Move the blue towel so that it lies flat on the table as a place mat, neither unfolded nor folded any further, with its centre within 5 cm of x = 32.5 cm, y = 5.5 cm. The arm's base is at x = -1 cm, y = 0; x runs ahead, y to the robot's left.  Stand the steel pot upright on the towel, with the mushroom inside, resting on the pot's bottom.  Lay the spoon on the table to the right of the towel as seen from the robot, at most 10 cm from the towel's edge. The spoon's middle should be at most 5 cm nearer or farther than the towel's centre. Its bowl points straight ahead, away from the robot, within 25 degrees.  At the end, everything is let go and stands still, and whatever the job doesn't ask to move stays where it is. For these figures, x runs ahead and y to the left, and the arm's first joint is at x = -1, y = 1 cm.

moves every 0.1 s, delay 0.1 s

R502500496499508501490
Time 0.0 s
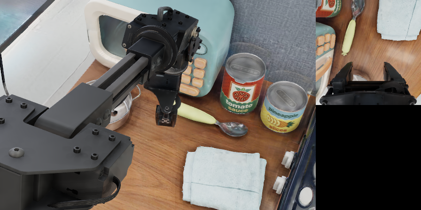C551 R505629353494599512489511401056

R502502491497516502490
R503503489497519502494
R503503488497520501500
R505502488497520501500
R505502489497520501500
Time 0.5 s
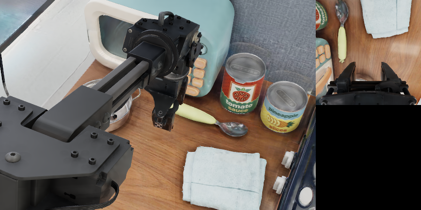C551 R506630350494599510461507408047

R504503489497520501500
R504503490498519501500
R503504491498519501500
R504504490497520500500
R503505490497520500500
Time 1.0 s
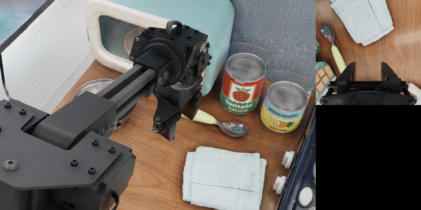C551 R508631346496600507432502427046

R503506491498520500500
R503506491498520500500
R503507492498520500500
R502508492498519500500
R502508492498519500500
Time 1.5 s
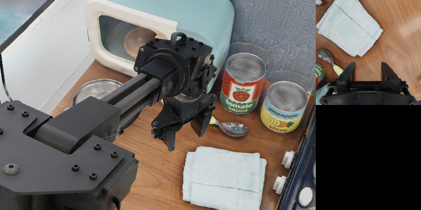C551 R511634343498600505411500454047

R501509493497520501500
R501510493497520500500
R501512494498519500500
R500513494498519500500
R499514495497520500500
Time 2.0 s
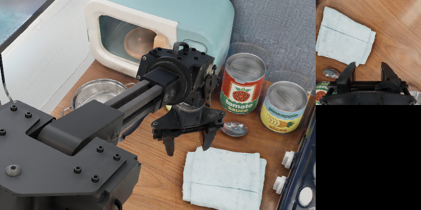C551 R512636341500600505401501487046

R499514496497519500500
R498512496497511501500
R498512496498506501500
R497512497498506501500
R498513497498506501500
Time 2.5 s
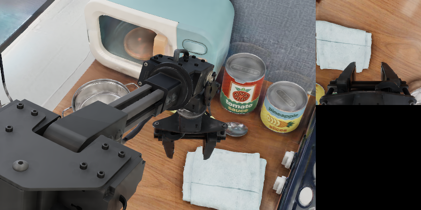C551 R513639340501600504400501506046

R498514497498506501500
R498513497498506500500
R497510497498504500500
R497507497
R497505497
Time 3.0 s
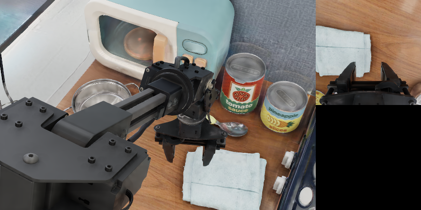C551 R513642340501600503401501512046

R497505497
R496506497
R497505498
R498504499
R498503499
R499502499
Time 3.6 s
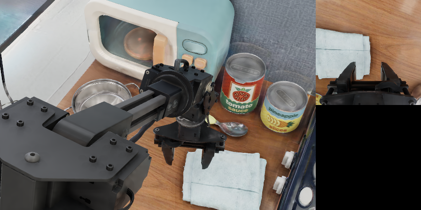C551 R513643339501600502401501513046

hold
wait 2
R501505498
R501509497
R501510496
R501508497
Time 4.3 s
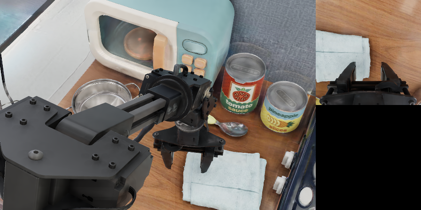C551 R513646339501600502401501514046

R501508498
R502508499
R501508499
R501507499
R501505498
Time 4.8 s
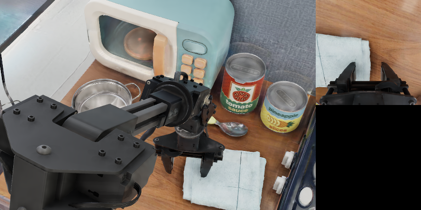C551 R513648339502600503401501514046

R501505498
R500504498
R500504498
R501504498
R501504498
R500503498
R500503498
R500502499
R500502499
hold
R500501499499500501460
R500501499499500501460
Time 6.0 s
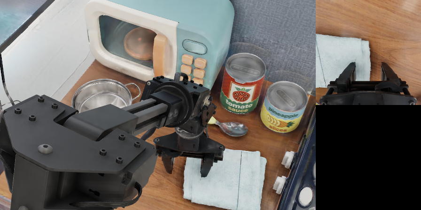C551 R514648339503600504401502515033

R498501499499499501467
R498501500499499501486
R498500500499499501493
R498500500500500500493
R499499500500500500493
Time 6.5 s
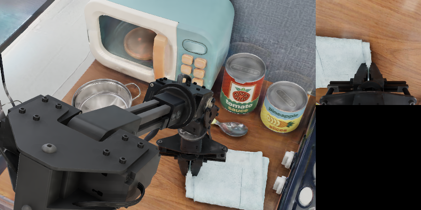C551 R514649339502600503401502514008

R492495502
R485491505500503500493
R474489508500505500493
R465489510500506500493
R473490509
R470491510502500499493
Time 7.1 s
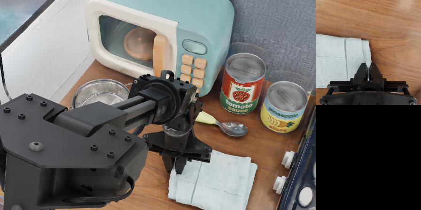C551 R506648340501600501403501523008

R468491511502504499493
R474491511502502499493
R475492511503501499493
R477492509503503499493
R478492509503502499493
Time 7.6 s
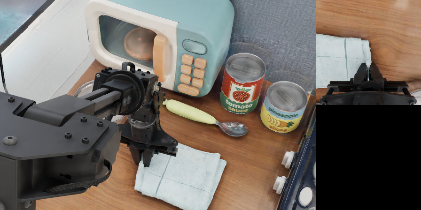C551 R495648343500600500405500531008

R481492509
R487492507503500499493
R489492506
R490493506503501500493
R490493506503501500493
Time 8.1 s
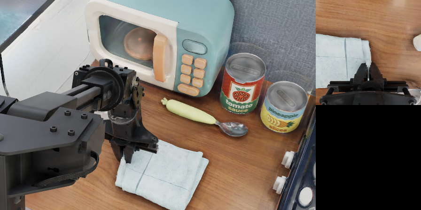C551 R489648344500600500406500533008

R490493506503501499493
R489493506503501499493
R489493506
R492493506
R495493505
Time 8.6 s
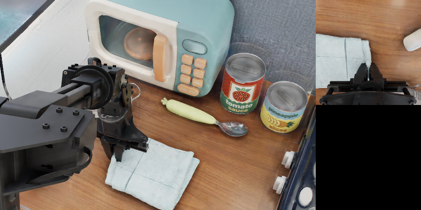C551 R486648345500600500406500534008

R497493505
R498493505
R498493504
R498493504
R499493504
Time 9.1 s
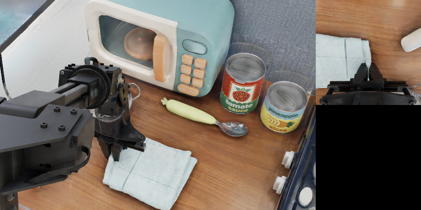C551 R485648345500600500406500534008

R499495503
R500497502
R500498501
R500498501
R500498501
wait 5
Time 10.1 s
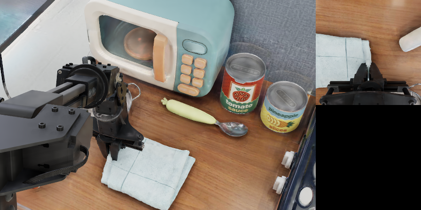C551 R485648345500600501406500534008

hold
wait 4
R500500501500500500523
R501500501500501500523
R500500500500500500517
hold
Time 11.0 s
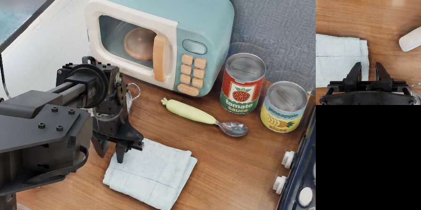C551 R485648345500600501406500534029

hold
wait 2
R503493499500504500500
R506485498500508500500
R513485496500514500500
R520489496500518500500
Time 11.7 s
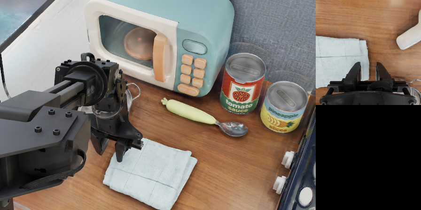C551 R485644345500600501409500542029

R523494496500520500500
R525496496500521500500
R524496497500521500500
R524496498500520500500
R523497499500520500500
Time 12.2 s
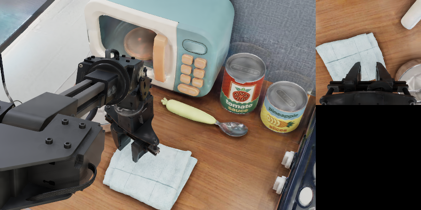C551 R494642344500600501428499570029

R523499500499521500500
R522501502499521501500
R521500503500520501500
R520503503499520501500
R519505504498520501500
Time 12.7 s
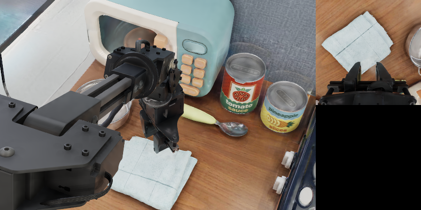C551 R504639346501600504457497590029

R519505506498520500500
R518505507498520501500
R517505508498520501500
R516506509498520501500
R515506511499520501500
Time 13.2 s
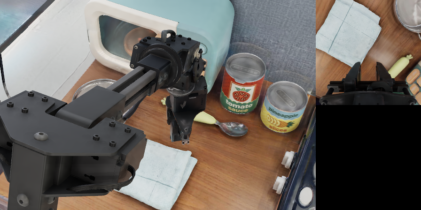C551 R511639351501600504491496600029

R514506512499519501500
R513506513498519501500
R513507514498520501500
R511508514498518501500
R509508512498514501500
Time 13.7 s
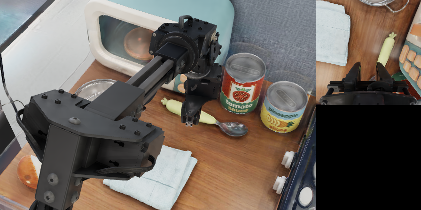C551 R516639359502600504524495597029

R507508509498511501500
R505507505499507501500
R504509502499505501500
R504509502498506501500
R504510503498506501500
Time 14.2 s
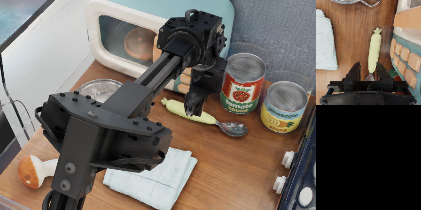C551 R517640363501600504536496593029

R504511502498505501500
R504511503499505500500
R504510503499504500500
R503509502
R503508502
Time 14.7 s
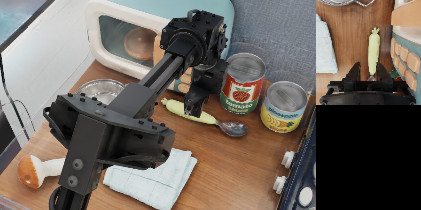C551 R517642363500600500541500591029

R503507502
R503507502
R503507503
R503507503
R504508502
R504508502
R503507503
R503508502
R504508502
R503507503
R505513501501502500509
R507518500501502500509
R508520501501502499506
R509521500
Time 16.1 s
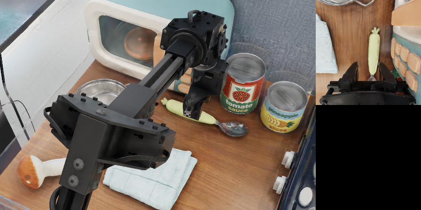C551 R518643363499600500542500591038

R508518500
R506516501
R506515502
R502514499
R502513500
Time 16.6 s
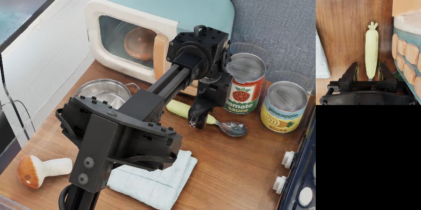C551 R520649363501600502543498590039

R502510499
R501507499
R501504499
R501505499
R501505499
R501504500
R501504499
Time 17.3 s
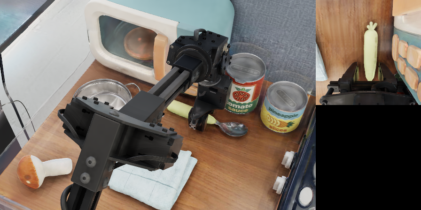C551 R520651363501600502543498590039

R501503499
hold
hold
hold
R500501500500500500461
R500501500500500500461
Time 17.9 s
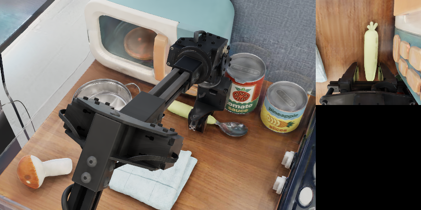C551 R520651363501600502543498590025

R500501499500500500475
R500501499500500501482
R500500500500500500482
R501500500500500500482
R500490500
R501480501
R502471502
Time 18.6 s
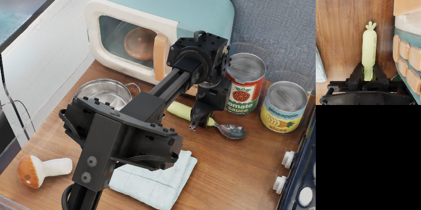C551 R520651363500600501543499590019

R502466502
R501473502
R501483502
R500491501
R500493500
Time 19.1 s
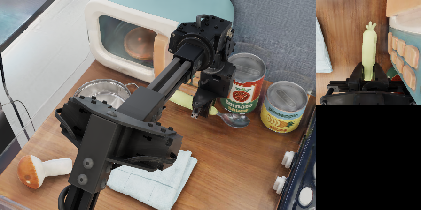C551 R520644364500600501543499590019

R500493501
R500494501
R500495501
R500497500
hold
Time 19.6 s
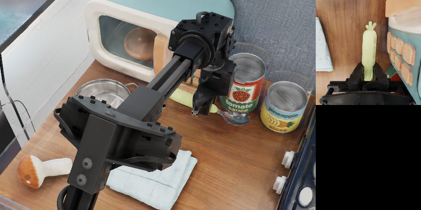C551 R520643364500600501543499590019

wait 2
R499497494500495500490
R499494488500489500490
R500494483500485499490
R501499481500483499490
R500501481501482500490
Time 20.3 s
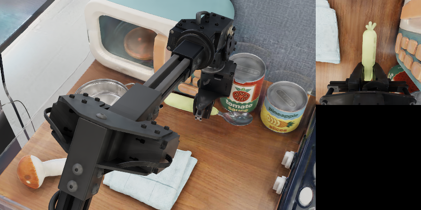C551 R520640358500600500525500597019

R501501482501482500490
R501501482501482500490
R501500483501483499490
R501501483500483499490
R500501484500482500490
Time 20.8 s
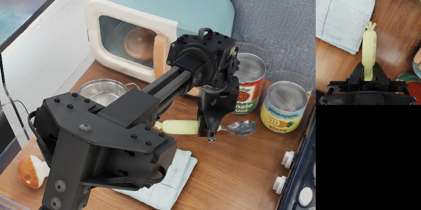C551 R520641350500600500491500600019

R501501484501482500490
R501501484501482500490
R501502484500483500490
R501502484501483499490
R500503484501482499490
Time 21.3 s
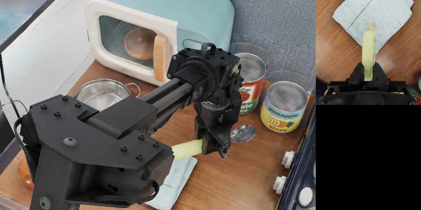C551 R520641342500600500459500591019

R500503483500482500490
R500503484500482500490
R501504483500483500490
R501505483501483500490
R501505483501483499490
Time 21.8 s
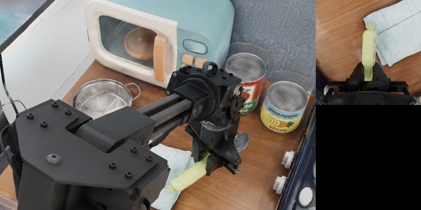C551 R521642335500600500430500572019

R501508482500483499490
R500509483500482500490
R501512487500484500490
R501513490500487500490
R500513492500490500490
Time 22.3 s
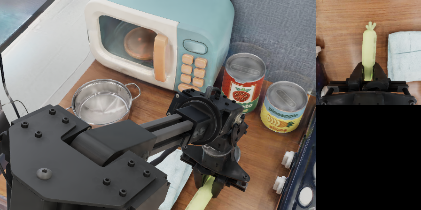C551 R521646329501600501412500548019

R499510494500494500490
R499510496500497500490
R499511497499498501490
R499512498499498501490
R499513498499498500490
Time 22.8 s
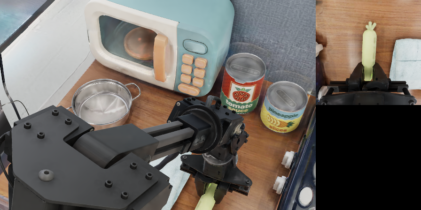C551 R522647328502600502409501542019

R499514498499497500490
R498511497
R497508497
R498506497
R498506498
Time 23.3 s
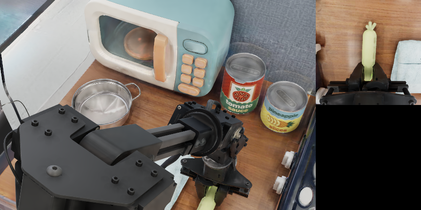C551 R522649328502600502408501540019

R498506498
R499504499
R499503499
R500502499
hold
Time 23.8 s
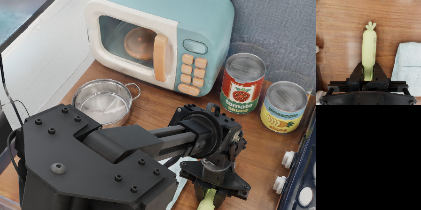C551 R521651328502600502408501540019

hold
hold
R500500500500500500518
R500500500500501500518
R500500500500501500515
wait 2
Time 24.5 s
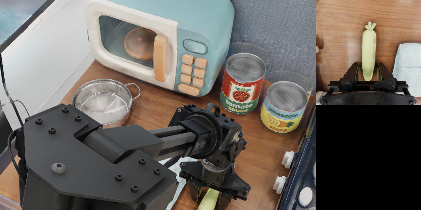C551 R521651328502600502408501540036

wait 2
R500489501500502500500
R499478501500504500500
R490468509501511500500
R481462517501517500500
R475469524502517499500
R470478527502515498500
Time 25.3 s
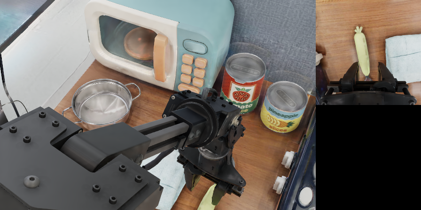C551 R517641330500600500421500562036

R477488519501508499500
R476490520501509500500
R472491522500516500500
R479493517500509500500
R475496518500508500500
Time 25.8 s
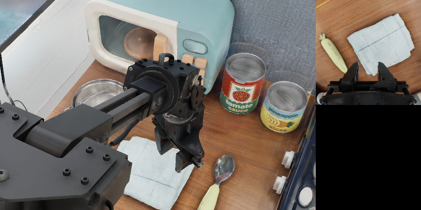C551 R506638339501600502437499578036

R472496521500515500500
R467497524500517500500
R463500524499515501500
R475501515499508501500
R478501513499506500500
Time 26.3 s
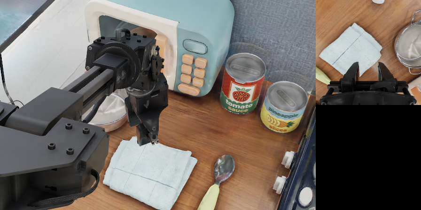C551 R494636348501600503461497592036

R479500513499509500500
R478500514499508500500
R480500512499506501500
R487500507499503501500
R490502505499502500500
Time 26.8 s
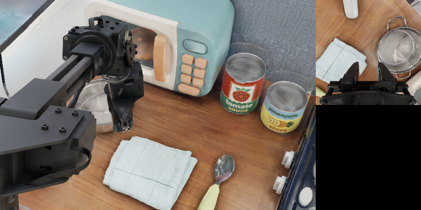C551 R487637353500600503475497597036

R491504505499503500500
R490504505
R491504504499502500500
R492503504500503500500
R492503505
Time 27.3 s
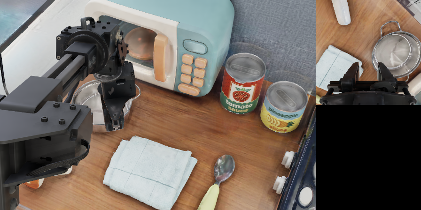C551 R484639355500600502481498598036

R492502505500502500500
R493502504
R495500502
R497499502
R498498502
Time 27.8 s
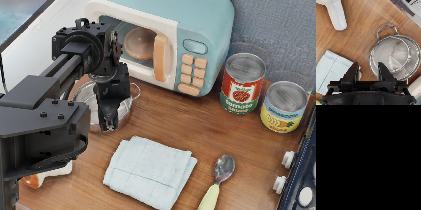C551 R482640356500600502483498598036

R498499501
R498499501
R498499501
R498499501
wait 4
R500508499500498500500
R500514498500496500500
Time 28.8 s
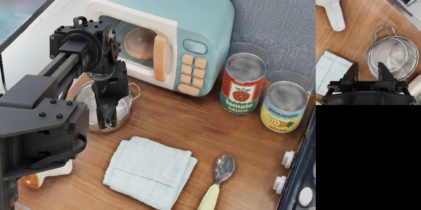C551 R482640356500600502482498598036

R499516497499496500500
R499514496499496500500
R499510497499497500500
R500507498
R499508498
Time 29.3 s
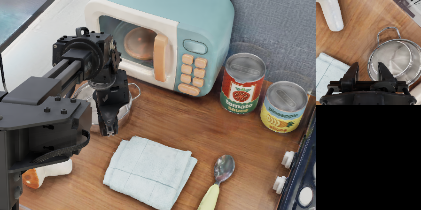C551 R482645356500600502480498598036

R499509498
R499510498
R499509498
R499506498
R500503498
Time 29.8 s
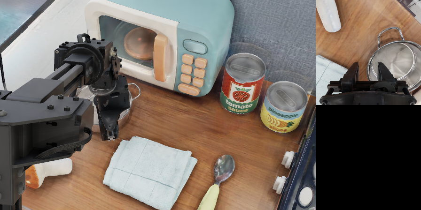C551 R482648356500600502480498598036

R500502499
R500502499
R500502498
hold
hold
hold
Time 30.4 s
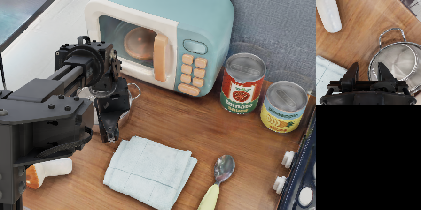C551 R482648356500600502479498598036

hold
R500500500500500500464
R500500500501500500464
R500500500501500500478
R500500499499500501491
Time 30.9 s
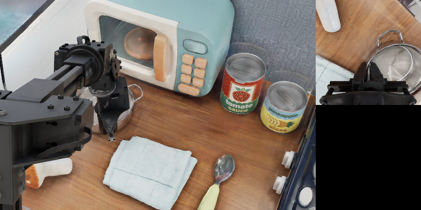C551 R482648357501600504478496597009

R500501498499500500492
R500501498499500500492
R501491498
R503480499
R506472495500500500492
R508467494502499500492
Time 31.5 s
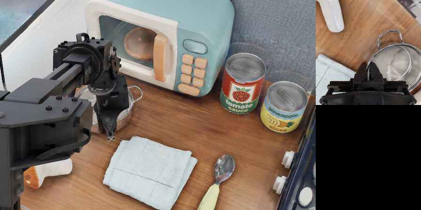C551 R482646355500600500477500597008

R506475497503499500493
R502484501504500500493
R502492501
R502493502
R502493503
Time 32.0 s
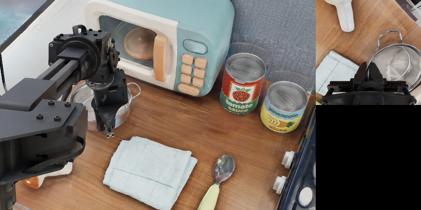C551 R482641353500600501475499597008

R502493503
R502494502
R502496502
R501498501
hold
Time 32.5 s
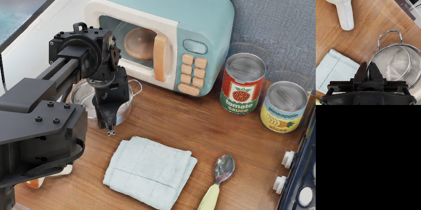C551 R482640353500600502475498597008

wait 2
R506496490
R513493480501499499493
R520493473503499499493
R524496471504499499493
R522497474503500499493
R522499473503500499493
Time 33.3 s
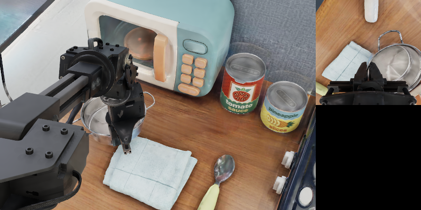C551 R490637342501600504471496596008

R522501472503499499493
R521501473503500499493
R514501484
R510505488
R509508489502500500493
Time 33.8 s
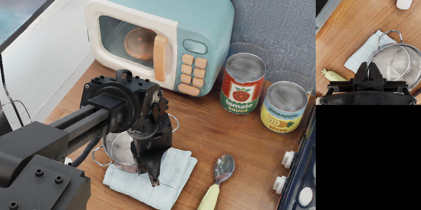C551 R498638332503600507468494595008

R509509487
R508507489
R506505493502501501493
R503507497
R502508498
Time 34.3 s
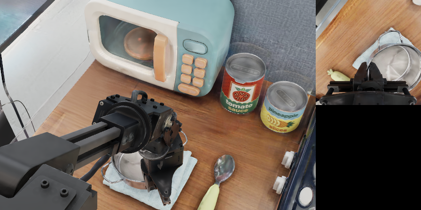C551 R501641328502600509468492594008

R500509499
R499511499
R499511499
R499509499
R499507498
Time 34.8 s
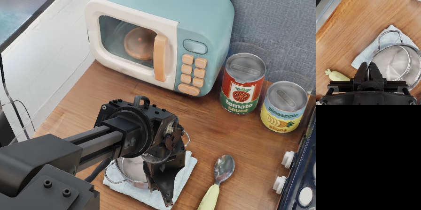C551 R502643328503599512468490594008

R499505499
R499505499
R499505499
R499505499
R500503499
R500502499
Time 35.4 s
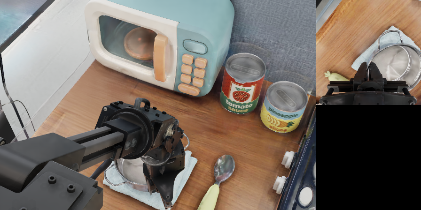C551 R502644328502599511468490594008

R499502499
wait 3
R500500500499500500540
R500500499499500500540
R500501499500500500534
R500500500500500500514
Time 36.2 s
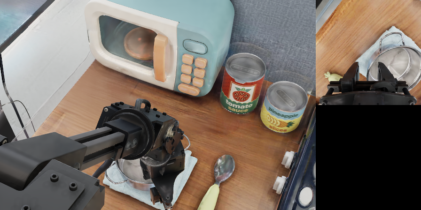C551 R502644328502599511468490594047

hold
hold
hold
hold
R500490501
R500481501
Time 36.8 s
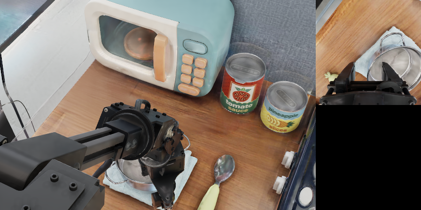C551 R501644328502599511468491594050

R487476505499500500500
R476473511
R468479514500498499500
R461487516499496499500
R464492514499496499500
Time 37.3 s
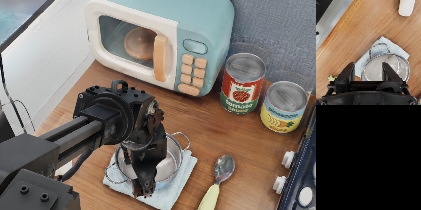C551 R492637330500600506473494596050

R464494513499496500500
R462495512498497500500
R464496511498497500500
R467498510498497499500
R471501507498497500500
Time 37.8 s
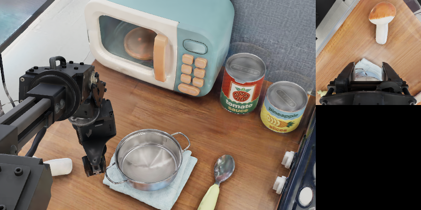C551 R476635336500600505472495596050

R475501506498497500500
R479500505
R483500504
R487502503
R490503502
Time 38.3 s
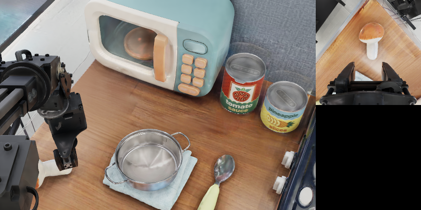C551 R468635338499600504471496595050

R491504502
R492504502
R492504502499499500500
R492504503
R494503503
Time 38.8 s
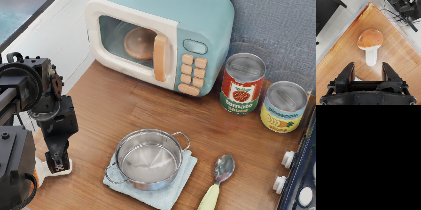C551 R465638338499600501470499595050

R496500502
R497499502
R497499502
R498499502
R498498502
R498499501
hold
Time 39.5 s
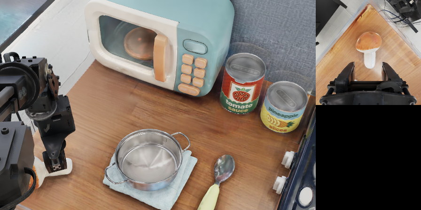C551 R465638338499600501470499595050

hold
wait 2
R501509499
R501517497
R500514497
R501514495
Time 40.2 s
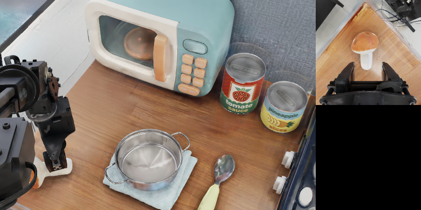C551 R464641339499600503470497595050

R501514497
R501515496
R501513495
R501510496
R501509497
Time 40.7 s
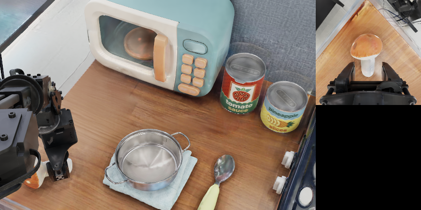C551 R464646339500600503470497595050

R501509497
R501509497
R501509496
R501506497
R501503497
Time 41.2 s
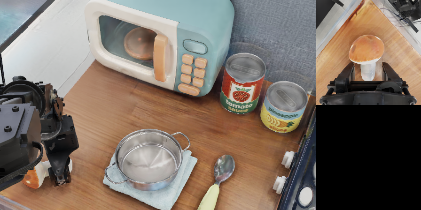C551 R464650339500600503470497595050

R501501498
R501502497
R501502497
R501501497
R501501498
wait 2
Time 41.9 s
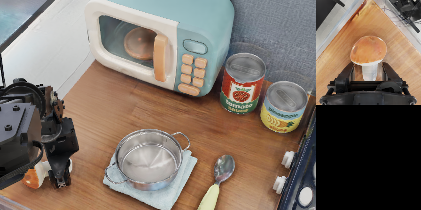C551 R464650338500600502470498595050

hold
R500500500500500500460
R500500500500500500460
R500500500500500500463
R500500500500500500482
R500500499500500500486
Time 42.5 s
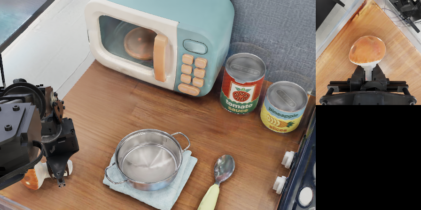C551 R464650338500600502470498595015

R500500500500500500486
R501500500500500500486
R501492501
R501484501
R503473503
R506465504
R512465507
R516470505
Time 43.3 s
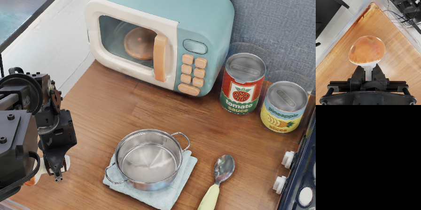C551 R465642337500600500468500595015

R513481503
R508489503
R503494502
R501495501
R501495501
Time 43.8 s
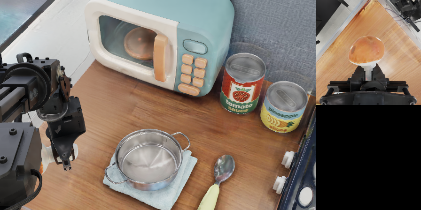C551 R468639338499600500469500595015

R501494502
R501496502
R501498501
hold
hold
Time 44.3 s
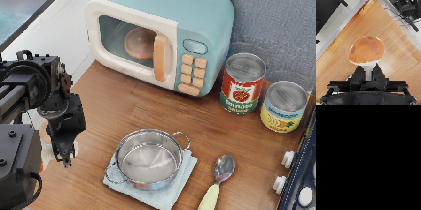C551 R468637338499600501469499595015

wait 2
R513496500
R526492499
R537493499
R541497500
R540500500500503500490
R540504499499503500490
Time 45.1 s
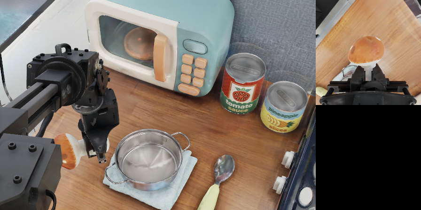C551 R483634339500600502467498594015

R540507499
R539509498
R526509497
R517514498
R513518500
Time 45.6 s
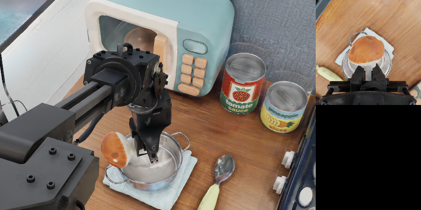C551 R498635339500600503469497595015

R512520499
R511518499
R508514500
R504514500
R501513501
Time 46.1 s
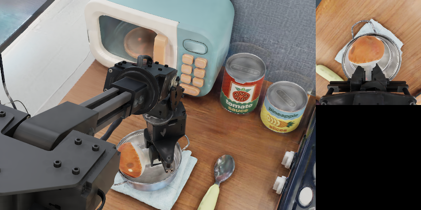C551 R502641338500600501469499595015

R500513500
R500513500
R500513500
R499512499
R499509499
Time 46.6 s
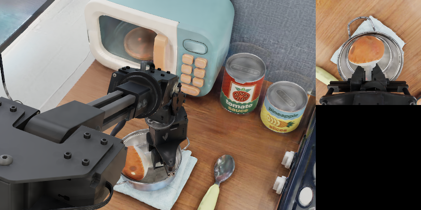C551 R503644339500600502469498595015

R499506499
R499506499
R499506499
R499505499
R499505499
R499505499
R499503499
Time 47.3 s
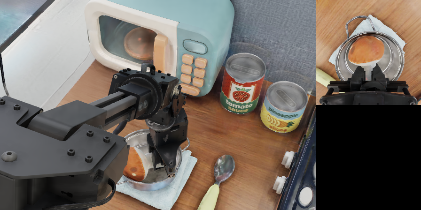C551 R503645339501600502469498595015

hold
R499502499
hold
R500500500500500500522
R499500500500500500522
R500500500500500500517
hold
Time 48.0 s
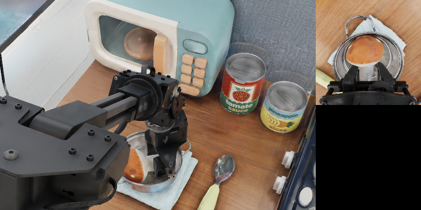C551 R503646339500600502469498595035

hold
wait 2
R500489501
R500478501
R500461502
R500447503
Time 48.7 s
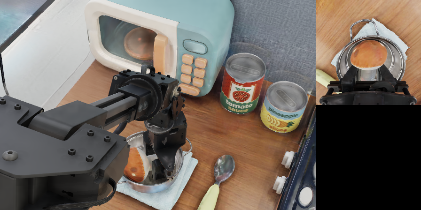C551 R502642337498600498469502595035

R499446500504500498500
R497453494503500498500
R498471494
R500485499
R500493500
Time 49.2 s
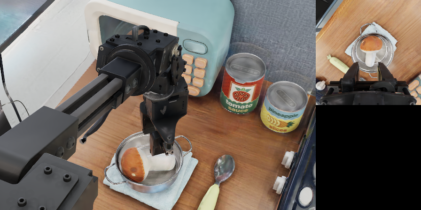C551 R501626336499600500469499595035

R500494500
R501494500
R501495500
R500495500
R500497500
hold
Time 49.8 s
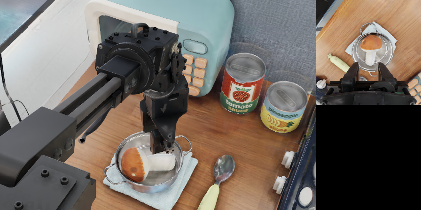C551 R502625336500600501469499595035

hold
hold
hold
hold
hold
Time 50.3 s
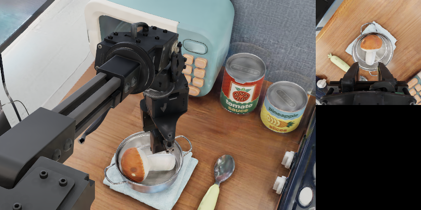C551 R502625336500600501469499595035

hold
hold
hold
hold
hold
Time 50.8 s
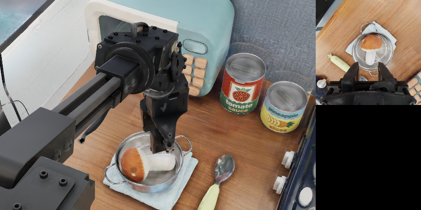C551 R502625336500600501469499595035

hold
hold
hold
hold
hold
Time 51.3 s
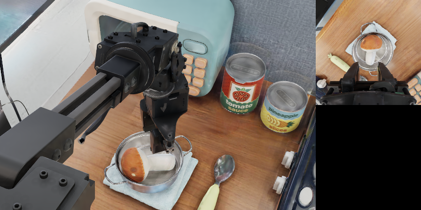C551 R502625336500600501469499595035

done
